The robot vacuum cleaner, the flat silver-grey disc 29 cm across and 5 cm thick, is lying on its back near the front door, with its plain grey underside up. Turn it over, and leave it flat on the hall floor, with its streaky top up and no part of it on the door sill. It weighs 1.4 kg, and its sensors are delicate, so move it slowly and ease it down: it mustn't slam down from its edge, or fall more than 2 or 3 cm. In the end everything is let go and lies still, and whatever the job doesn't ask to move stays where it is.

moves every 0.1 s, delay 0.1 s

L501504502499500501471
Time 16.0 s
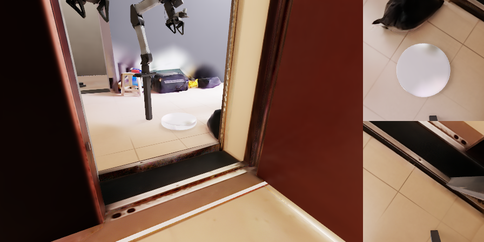C522 R414471442538590479450500413098 L494472577538590478450500413098

L501509503499500502471
L504521507497500505486
L506528510494500507500
L507542515491500510500
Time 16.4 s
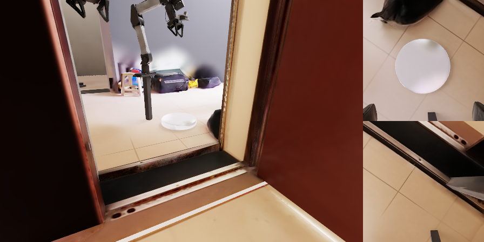C522 R414471442538590479450500413098 L495478580533592478453496412070

L509552517488501512500
L509564520485502514500
L509569520483503515500
L507571520481503514500
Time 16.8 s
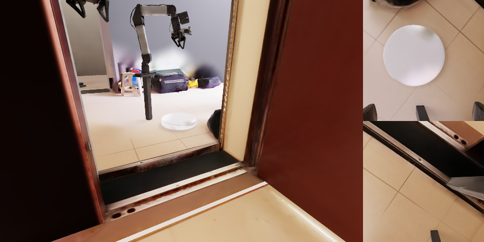C522 R414471442538590479450500413098 L498497589521593472460482410070

L507571519480503512500
L504571519479503511500
L503570518479502509500
L501571518480501508500
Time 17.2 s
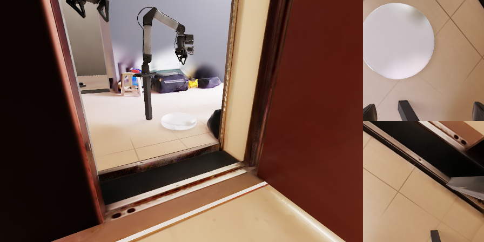C522 R414471442538590479450500413098 L499524599505590456469459414070

L499570518480500507500
L498571518481499506500
L498572519481497505500
L500571519483496503500
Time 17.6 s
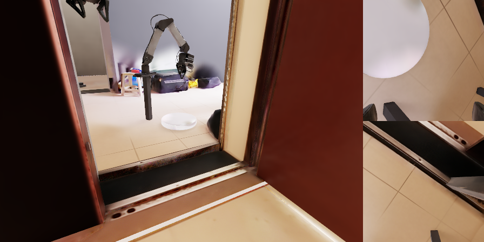C522 R414471442538590479450500413098 L497551607494580440480440423070

L505571522484495500500
L508570524486494498500
L507572524487493498500
L504574522488493498500
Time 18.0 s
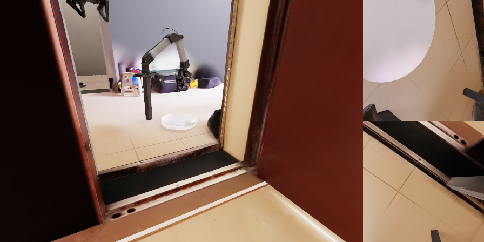C522 R414471442538590479450500413098 L494577614491568427492427433070

L502575521488492498500
L500569516490492498500
L499564513491491497500
L501553508493492496500
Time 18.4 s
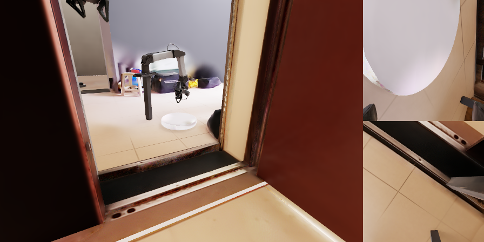C522 R414471442538590479450500413098 L491604620495559419501419441070

L502547505494493496500
L503536501496495496500
L505530499497496496500
L506519499498496496500
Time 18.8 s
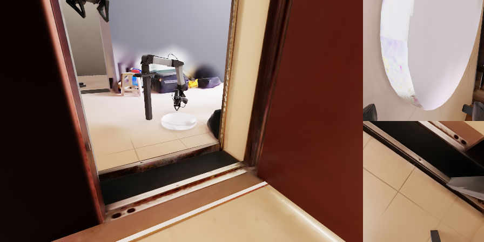C522 R414471442538590479450500413098 L488621620499554416505416446070

L507513499498497496500
L507506501498497496500
L508503502499497496500
L507500501499497497500
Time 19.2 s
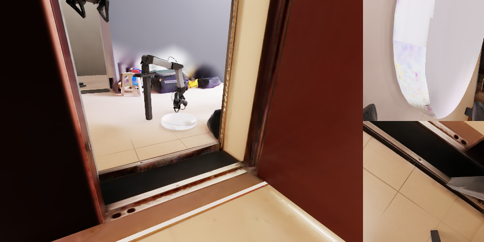C522 R414471442538590479450500413098 L488624619500554416505416446070

L506500501499498497500
L506500501499498497500
L506500501499498497500
L505501501499498497500
L504501501
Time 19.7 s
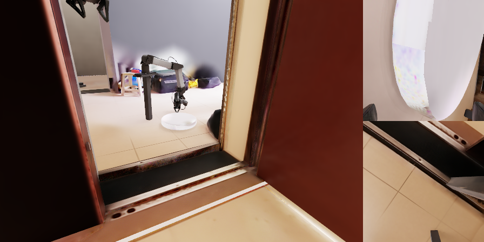C522 R414471442538590479450500413098 L489624619502553415504415447070

L502501501
hold
hold
hold
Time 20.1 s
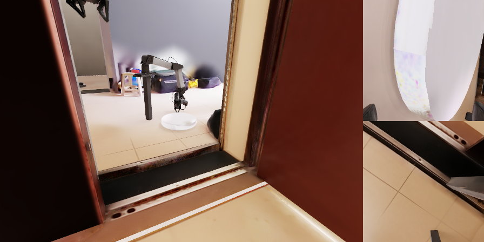C522 R414471442538590479450500413098 L490624620504553415503415447070

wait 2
L500501497
L500503495
L501504492
L501505490
L501505489
L501504487
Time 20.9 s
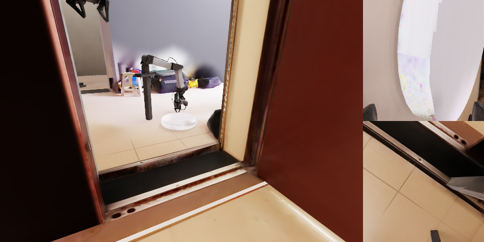C522 R414471442538590479450500413098 L491626619505554416502416446070

L499503488499500503500
L499503488499500503500
L499504487499500503500
L499504485499500503500
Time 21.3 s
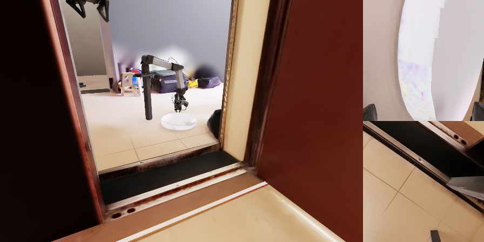C522 R414471442538590479450500413098 L492627618505554416501416446070

L498504484499500503500
L498504484498500504500
L497504483498500504500
L498503486499500504500
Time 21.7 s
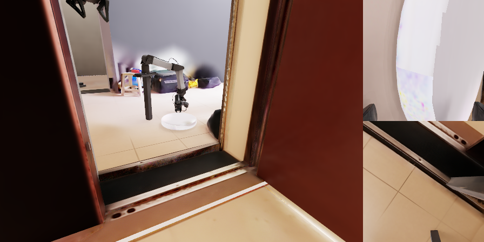C522 R414471442538590479450500413098 L492629615505554416501416446070

L499504491499500503500
L498505493499500503500
L498506493
L499506494
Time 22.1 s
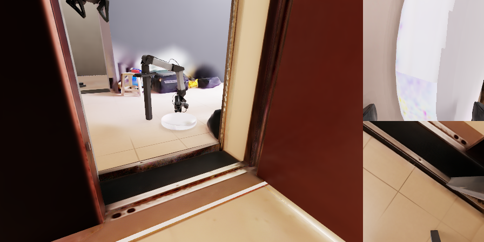C522 R414471442538590479450500413098 L492630614505553416502415447070

L501506496
L501505497
L501508496
L500500500500500500500
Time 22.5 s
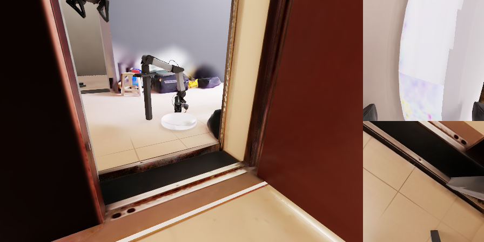C522 R414471442538590479450500413098 L492631613505552415503415448070

L500500500
hold
hold
L499497496501502501500
L498494494502503501500
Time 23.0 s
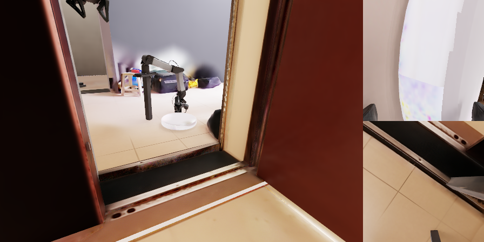C522 R414471442538590479450500413098 L492631613505552414504414449070

L498495490502502502500
L502497488503503502500
L505498486502502502500
L505499485502501502500
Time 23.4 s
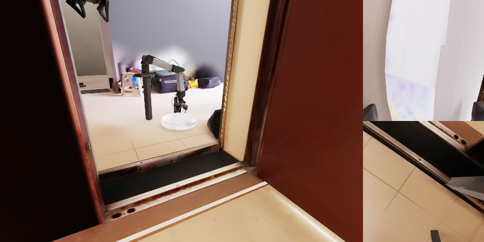C522 R414471442538590479450500413098 L490631609504552414503414449069

L504500487
L503501488502501502500
L502501490502502503500
L500501492502502503500
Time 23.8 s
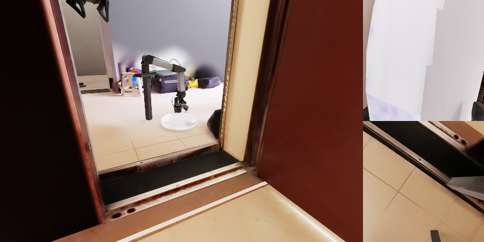C522 R414471442538590479450500413098 L492631606506551414504414449069

L499501495503503502460
L499501495502503502460
L500498494501502503460
L500498494501502502460
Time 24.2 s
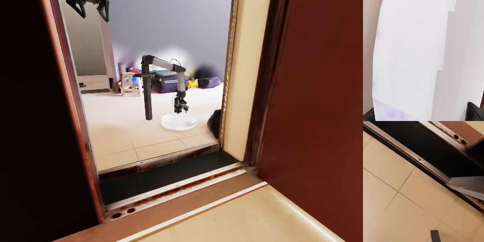C522 R414471442538590479450500413098 L492633606506553415503415447059

L500498494501502502460
L499498495501502502490
L499498498
L499498500
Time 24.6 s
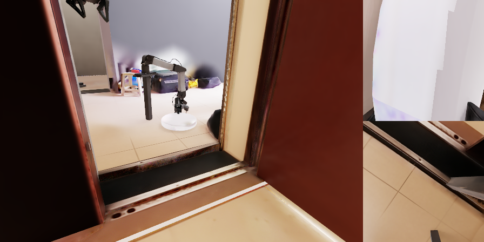C522 R414471442538590479450500413098 L492632604505553415502415447059

L499499502
L499499502
L499499502
L500499502
L500498502
L502495501
L503492500
L505485500501499500490
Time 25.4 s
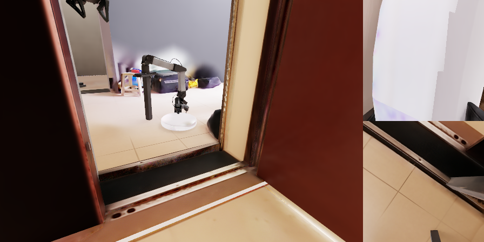C522 R414471442538590479450500413098 L492631604503554416503416446059

L505480499502498499490
L506472496505498498490
L508465494506497498490
L509458491509498499490
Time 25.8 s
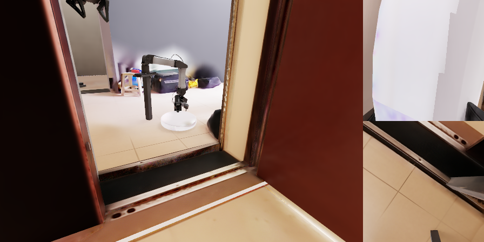C522 R414471442538590479450500413098 L491627603502560420503420440059

L509454488510497499490
L510452484511496500490
L510452482512496500490
L511454479512496500490
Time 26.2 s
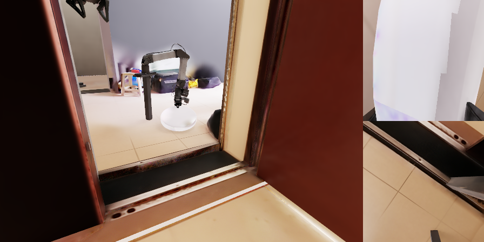C522 R414471442538590479451500413098 L491614599501574432501432426058

L511455477511495500490
L512458476512494500490
L513459474512494499490
L515461472512494499490
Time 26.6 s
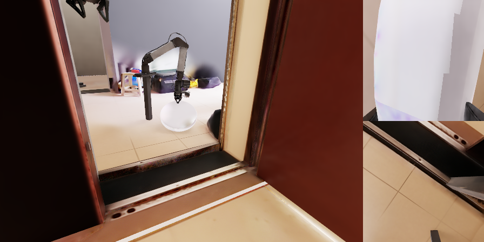C522 R414471442538590479451500413098 L491600591499586449500449414056

L515463471513494499490
L516465470513493498490
L518466468514493497490
L520467466514493496490
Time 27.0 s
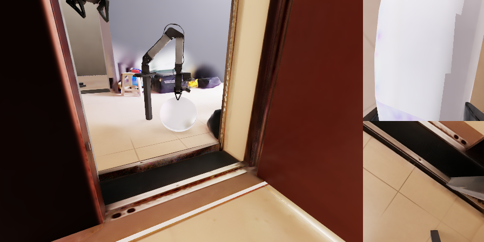C522 R414471442538590479451500413098 L492589580498595470500470405056

L521468464514493496490
L522470463514492495490
L526472462515493494490
L526476460516493493490
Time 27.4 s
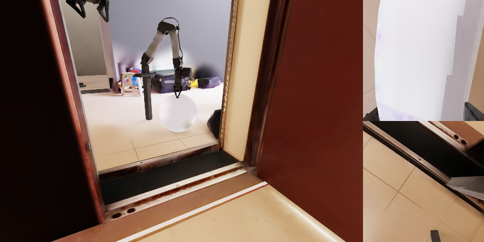C522 R414471442538590479451500413098 L491581570496599487500487401055

L526478459516494493490
L525482457515494493490
L526487457515494493490
L526493455515494493490
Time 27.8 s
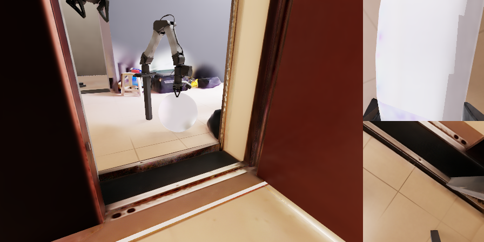C522 R414471442538590479451500413098 L491575555495599510499510401054

L525496454516494493490
L524500455515494493490
L523503458513495493490
L523505464510495492490
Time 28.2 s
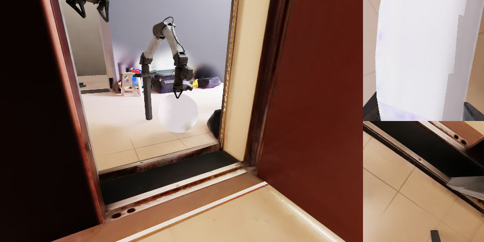C522 R414471442538590479451500413098 L492573543494596528499528404054

L523507469508495492490
L523507477504496492490
L523508483502496492490
L521507490500496493490
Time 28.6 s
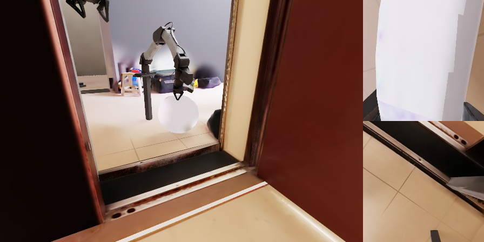C522 R414471442538590479451500413098 L493573535494592539500539408054

L520507493499497494490
L518507495499497494490
L518507495499497494490
L518507495499497494490
L518507495499497494490
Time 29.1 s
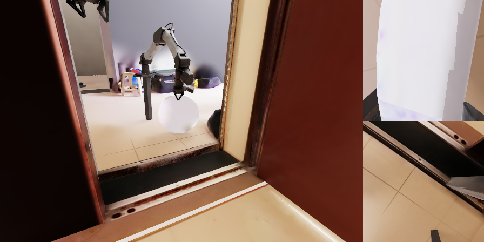C522 R414471442538590479451500413098 L493573534494592539501540408054

L516507496499498494490
L511507498499498496490
L506507500
L501507503
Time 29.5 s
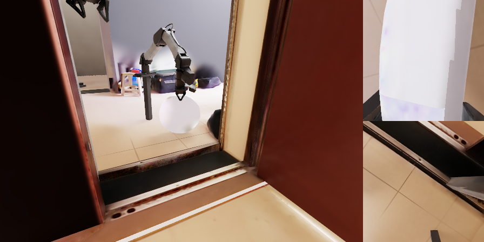C522 R414471442538590479451500413098 L497573532499592539503539408053

L501507503
L501507503
L500509501498498501516
L500511500496498501516
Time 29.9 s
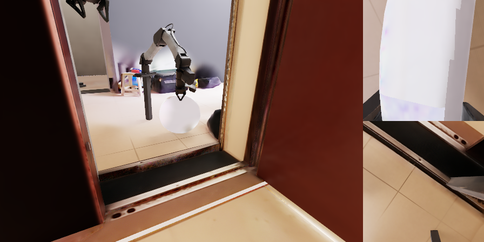C522 R414471442538590479451500413098 L497573532500592538503538408053

L498517496491499502514
L487519499489500507500
L481521498486501510500
L477518496484502512500
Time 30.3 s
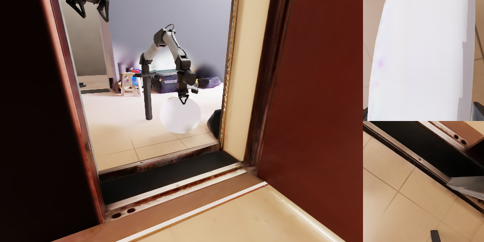C522 R414471442538590479451500413098 L502579528507596528509527404068

L479507496487503512460
L480497502493504512460
L482492506497504511460
L483492506498504510460
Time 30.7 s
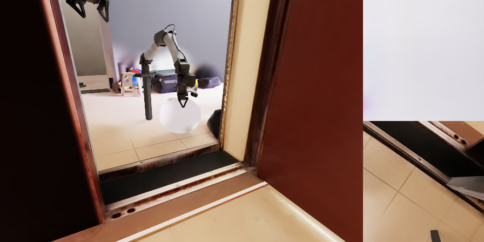C522 R414471442538590479451500413098 L501584526506598517510517402051

L483492506498504510460
L483492506498504510490
L484492504498504509490
L487493501498503507490
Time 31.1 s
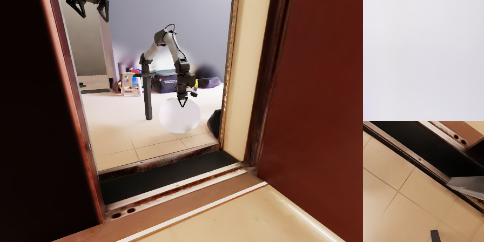C522 R414471442538590479451500413098 L500584527502599517508516402050

L491493498498503504490
L497493495497501502490
L501493493
L503493492497500499490
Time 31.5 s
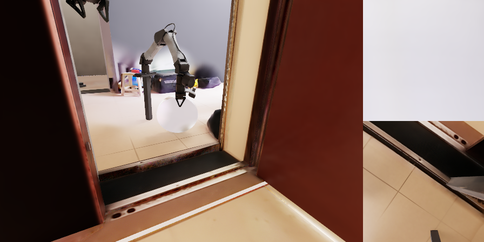C522 R414471442538590479451500413098 L496584529496598518505518402050

L504493492497500498490
L504493493498500498490
L505493493
L507493495498499497490
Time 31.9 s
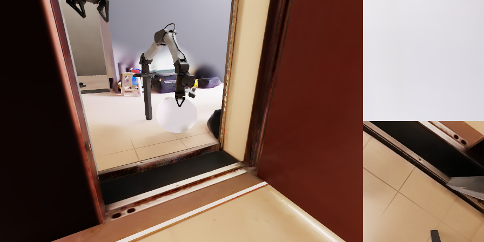C522 R414471442538590479451500413098 L495584529495598517505517402050

L508493496499499497490
L508494496499500496490
L508494496500500496490
L508494497500500496490
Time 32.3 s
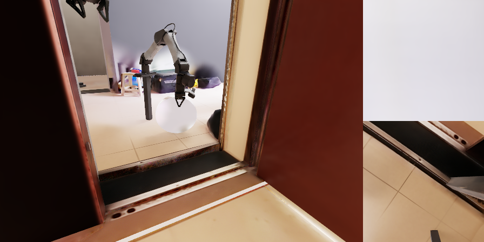C522 R414471442538590479451500413098 L495584528494599515505516401050

L508494497500500497490
L507495498500500497490
L506497498
L505498498
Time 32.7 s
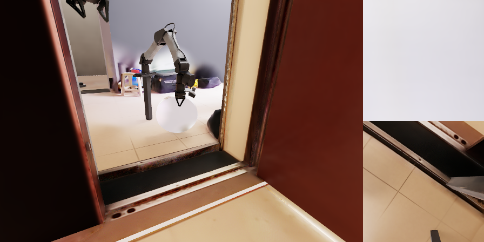C522 R414471442538590479451500413098 L496583528495599515505515401050

L504498498
L503499497
L502499498
hold
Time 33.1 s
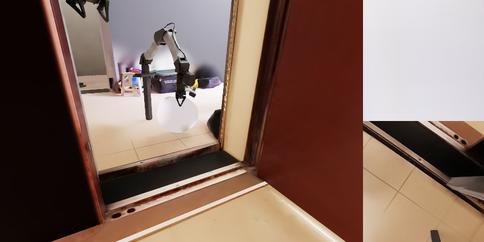C522 R414471442538590479451500413098 L497582527497599515505515401050

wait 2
L500495504
L501490507500500499490
L498480508502501498490
L494474511505502499490
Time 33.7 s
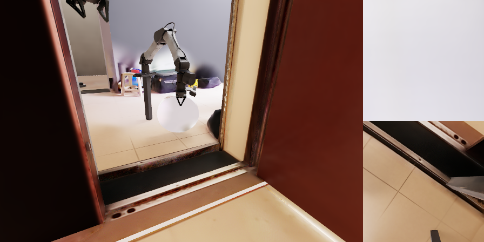C522 R414471442538590479451500413098 L497580527498599514505514401050

L484470520512506499490
L477471527518508499490
L471477533524513498490
L470482536527516497490
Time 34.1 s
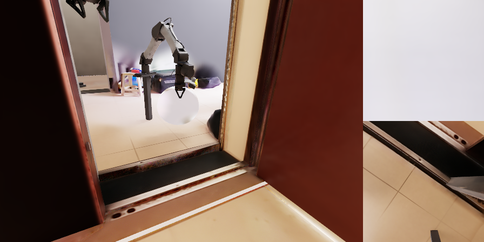C522 R414471442538590479451500413098 L494566530501597525500525403050

L476492538528518496490
L482497542530519494490
L488505544532520492490
L491510545534521491490
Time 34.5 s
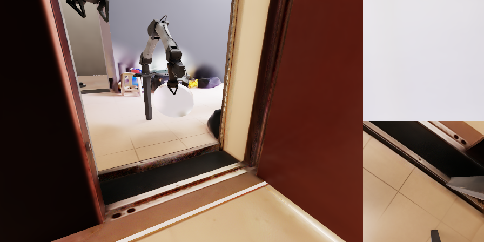C522 R414471442538590479451500413098 L486563536509590542487543411050

L492518546536522490490
L492528549538523490490
L490539554541523490490
L488544558543523490490
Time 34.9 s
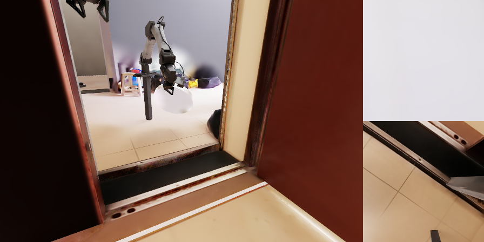C522 R414471442538590479451500413098 L483566539524580555478560423050

L490545559542524489490
L493543557541525487490
L497543556539526486490
L499542555538527485490
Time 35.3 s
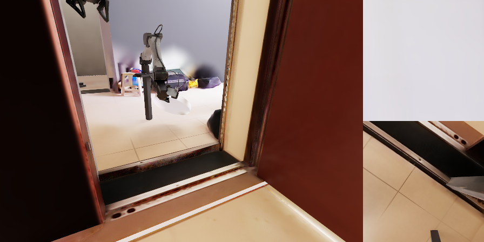C522 R414471442538590479451500413098 L477580545535567566472575439050

L501541550533525487490
L502539544528522488490
L503534539524519490490
L502530539522517491490
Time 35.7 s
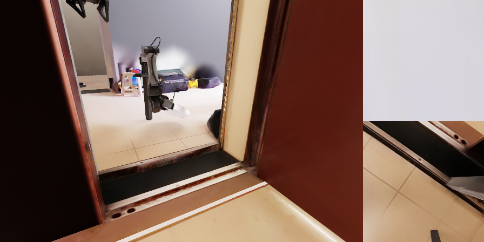C522 R414471442538590479451500413098 L474598550547555569473584452050

L501526541522514493490
L500523544522513494490
L499520545522511495490
L498518545521510497490
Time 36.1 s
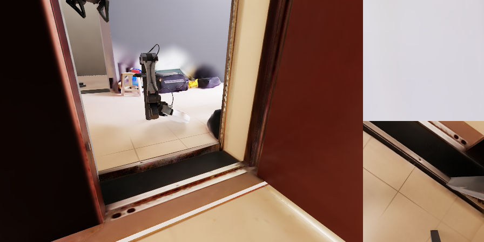C522 R414471442538590479451500413098 L473606549551553568474584453050

L496519544518508498490
L494520543516506499490
L494519543515505499490
L494518543515505499490
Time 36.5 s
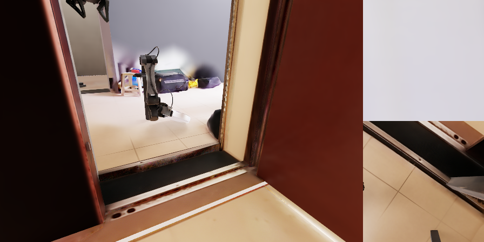C522 R414471442538590479451500413098 L474606549552551568474586455050

L494518544515505499490
L494518544515505499490
L494518544515505499490
L494517544515505499490
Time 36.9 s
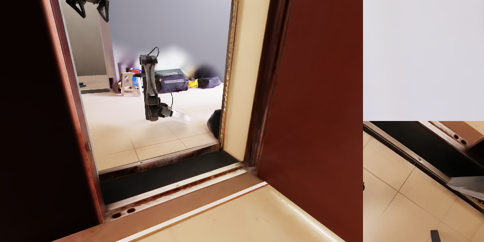C522 R414471442538590479451500413098 L474607550553550568474586456050

L494516542514504500490
L493512538512502501490
L493509532510500502490
L493505525508499503490
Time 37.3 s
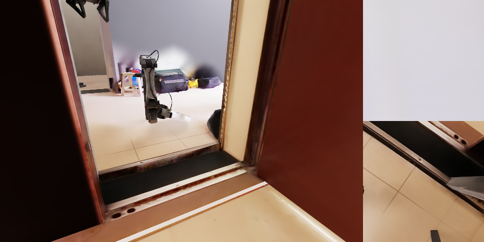C522 R414471442538590479451500413098 L474610555557545569475589462050

L494502516506499503490
L496499508504499502490
L498498503
L500498501
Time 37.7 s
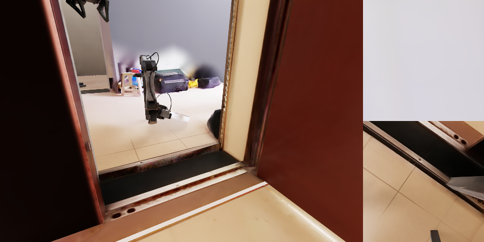C522 R414471442538590479451500413098 L472612560556542571474591467050

L500498500
L501498500
L501498499
L502498498
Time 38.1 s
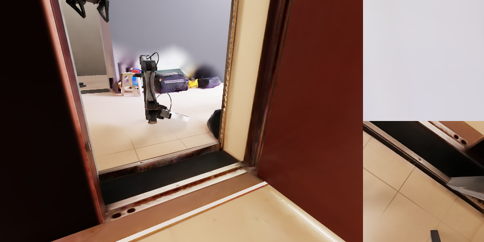C522 R414471442538590479451500413098 L471612560555543572473590467050

L502498498
L502498499
L502500499500501500514
L502503499500501500507
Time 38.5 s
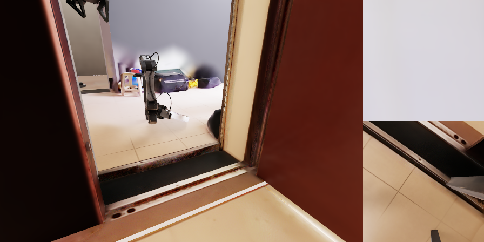C522 R414471442538590479451500413098 L471612560555542572473591467050

L502509498499501500512
L501520497496500501500
L500525497495500502510
L499528498494499503507
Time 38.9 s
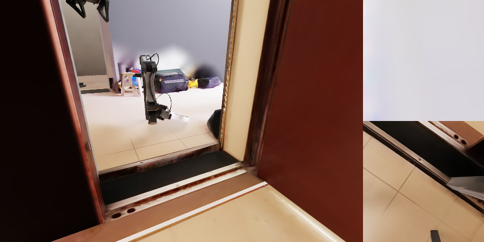C522 R414471442538590479451500413098 L472612561557540572473592470065

L498529497494498503510
L498530496493498504507
L497532496493497504511
L497531497493497505507
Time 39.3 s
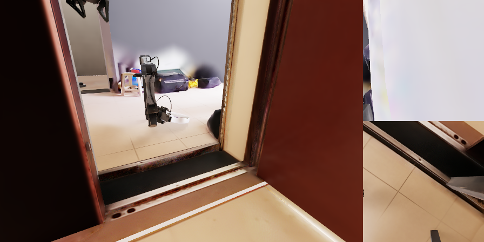C522 R414471442538590479451500413098 L472618561558542570472591469079

L497532497493496505510
L497531498493496505507
L496528497493496505511
L496524497493495505507
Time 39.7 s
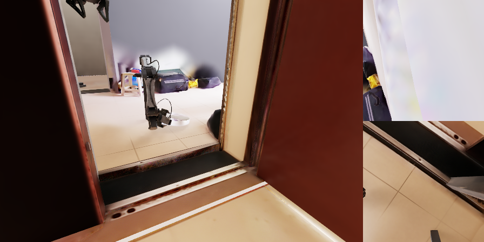C522 R414471442538590479451500413098 L473624561558543569471590468093

L494519494492495505500
L492517491491495506500
L488517486489495508500
L483516482488495510500
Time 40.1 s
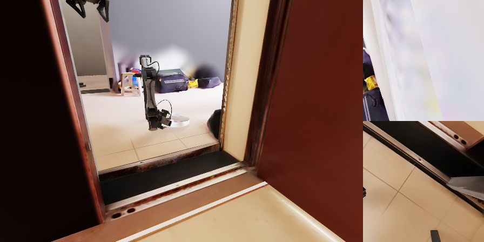C522 R414471442538590479451500413098 L473627560558545568470589466098

L480514478487494511500
L478512471486495512500
L477511464483495513500
L476512460482494513500
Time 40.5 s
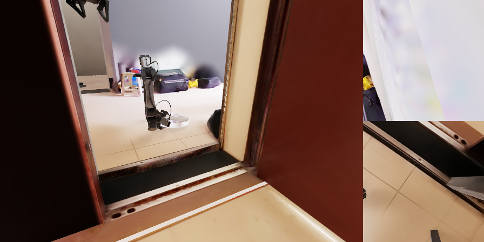C522 R414471442538590479451500413098 L470628561556548567467588465098

L475512457481494514500
L474513457481494514500
L473513457480494514500
L473513457480494514500
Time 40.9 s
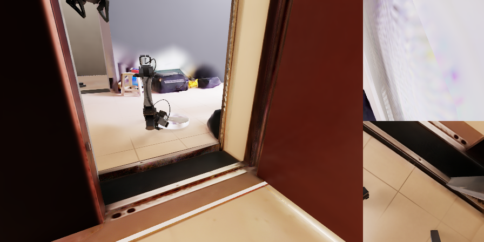C522 R414471442538590479451500413098 L466628556553556564461583459099

L476508461482494513500
L479502464484494512500
L479488464485495510500
L478479465485494510500
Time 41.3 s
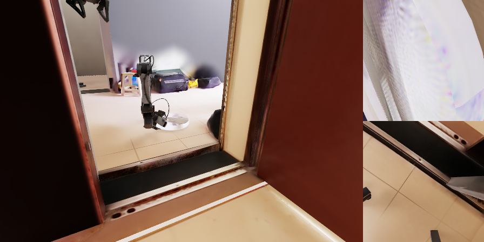C522 R414471442538590479451500413098 L463625551549562561457578455099

L476473463484494510500
L476470462484494510500
L476473466484494510500
L476477469485494510500
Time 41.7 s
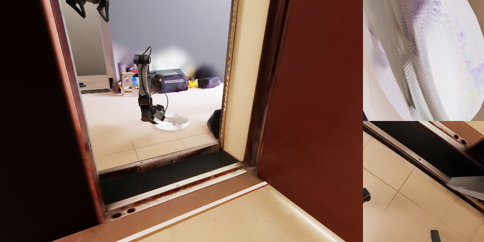C522 R414471442538590479451500413098 L461613546548565558455576453099

L477488473487493509500
L479495476487493509500
L481504479487493508500
L483507480488493508500
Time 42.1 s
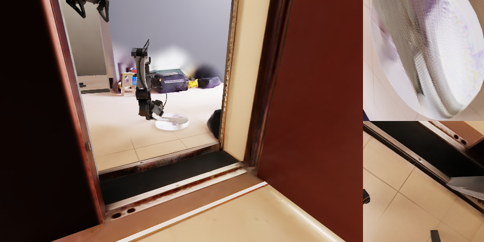C522 R414471442538590479451500413098 L459605543547567557453574452099

L484509479487493508500
L484510479487493507500
L484510479487493507500
L484510479487493507500
L486508481489494507500
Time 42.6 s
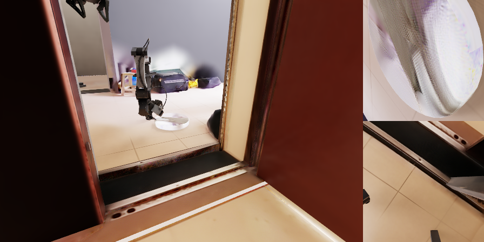C522 R414471442538590479451500413098 L458606541545570555453571448099

L488506488493495506500
L491506494496496505500
L493505497497498504500
L496503497498499502500
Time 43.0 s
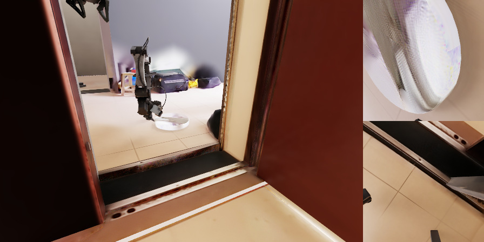C522 R414471442538590479451500413098 L455607538541575552452566442099

L498501499
hold
hold
hold
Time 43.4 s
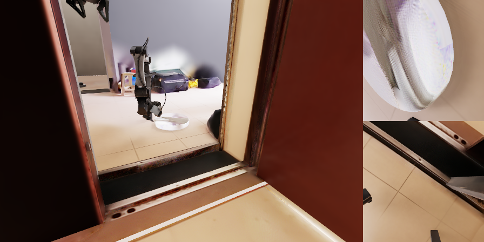C522 R414471442538590479451500413098 L454608538539576552452565441099

hold
hold
hold
hold
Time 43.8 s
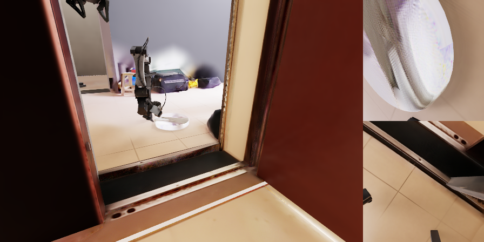C522 R414471442538590479451500413098 L454608538539576552452565441099

hold
hold
hold
hold
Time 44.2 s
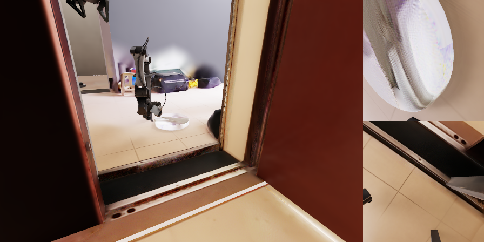C522 R414471442538590479451500413098 L454608538539576552452565441099

hold
hold
hold
hold
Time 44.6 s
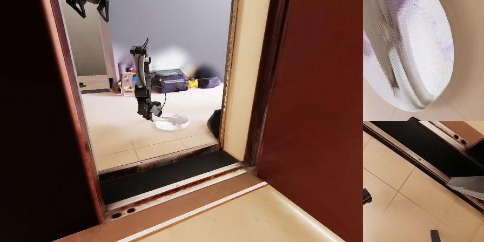C522 R414471442538590479451500413098 L454608538539576552452565441099

done
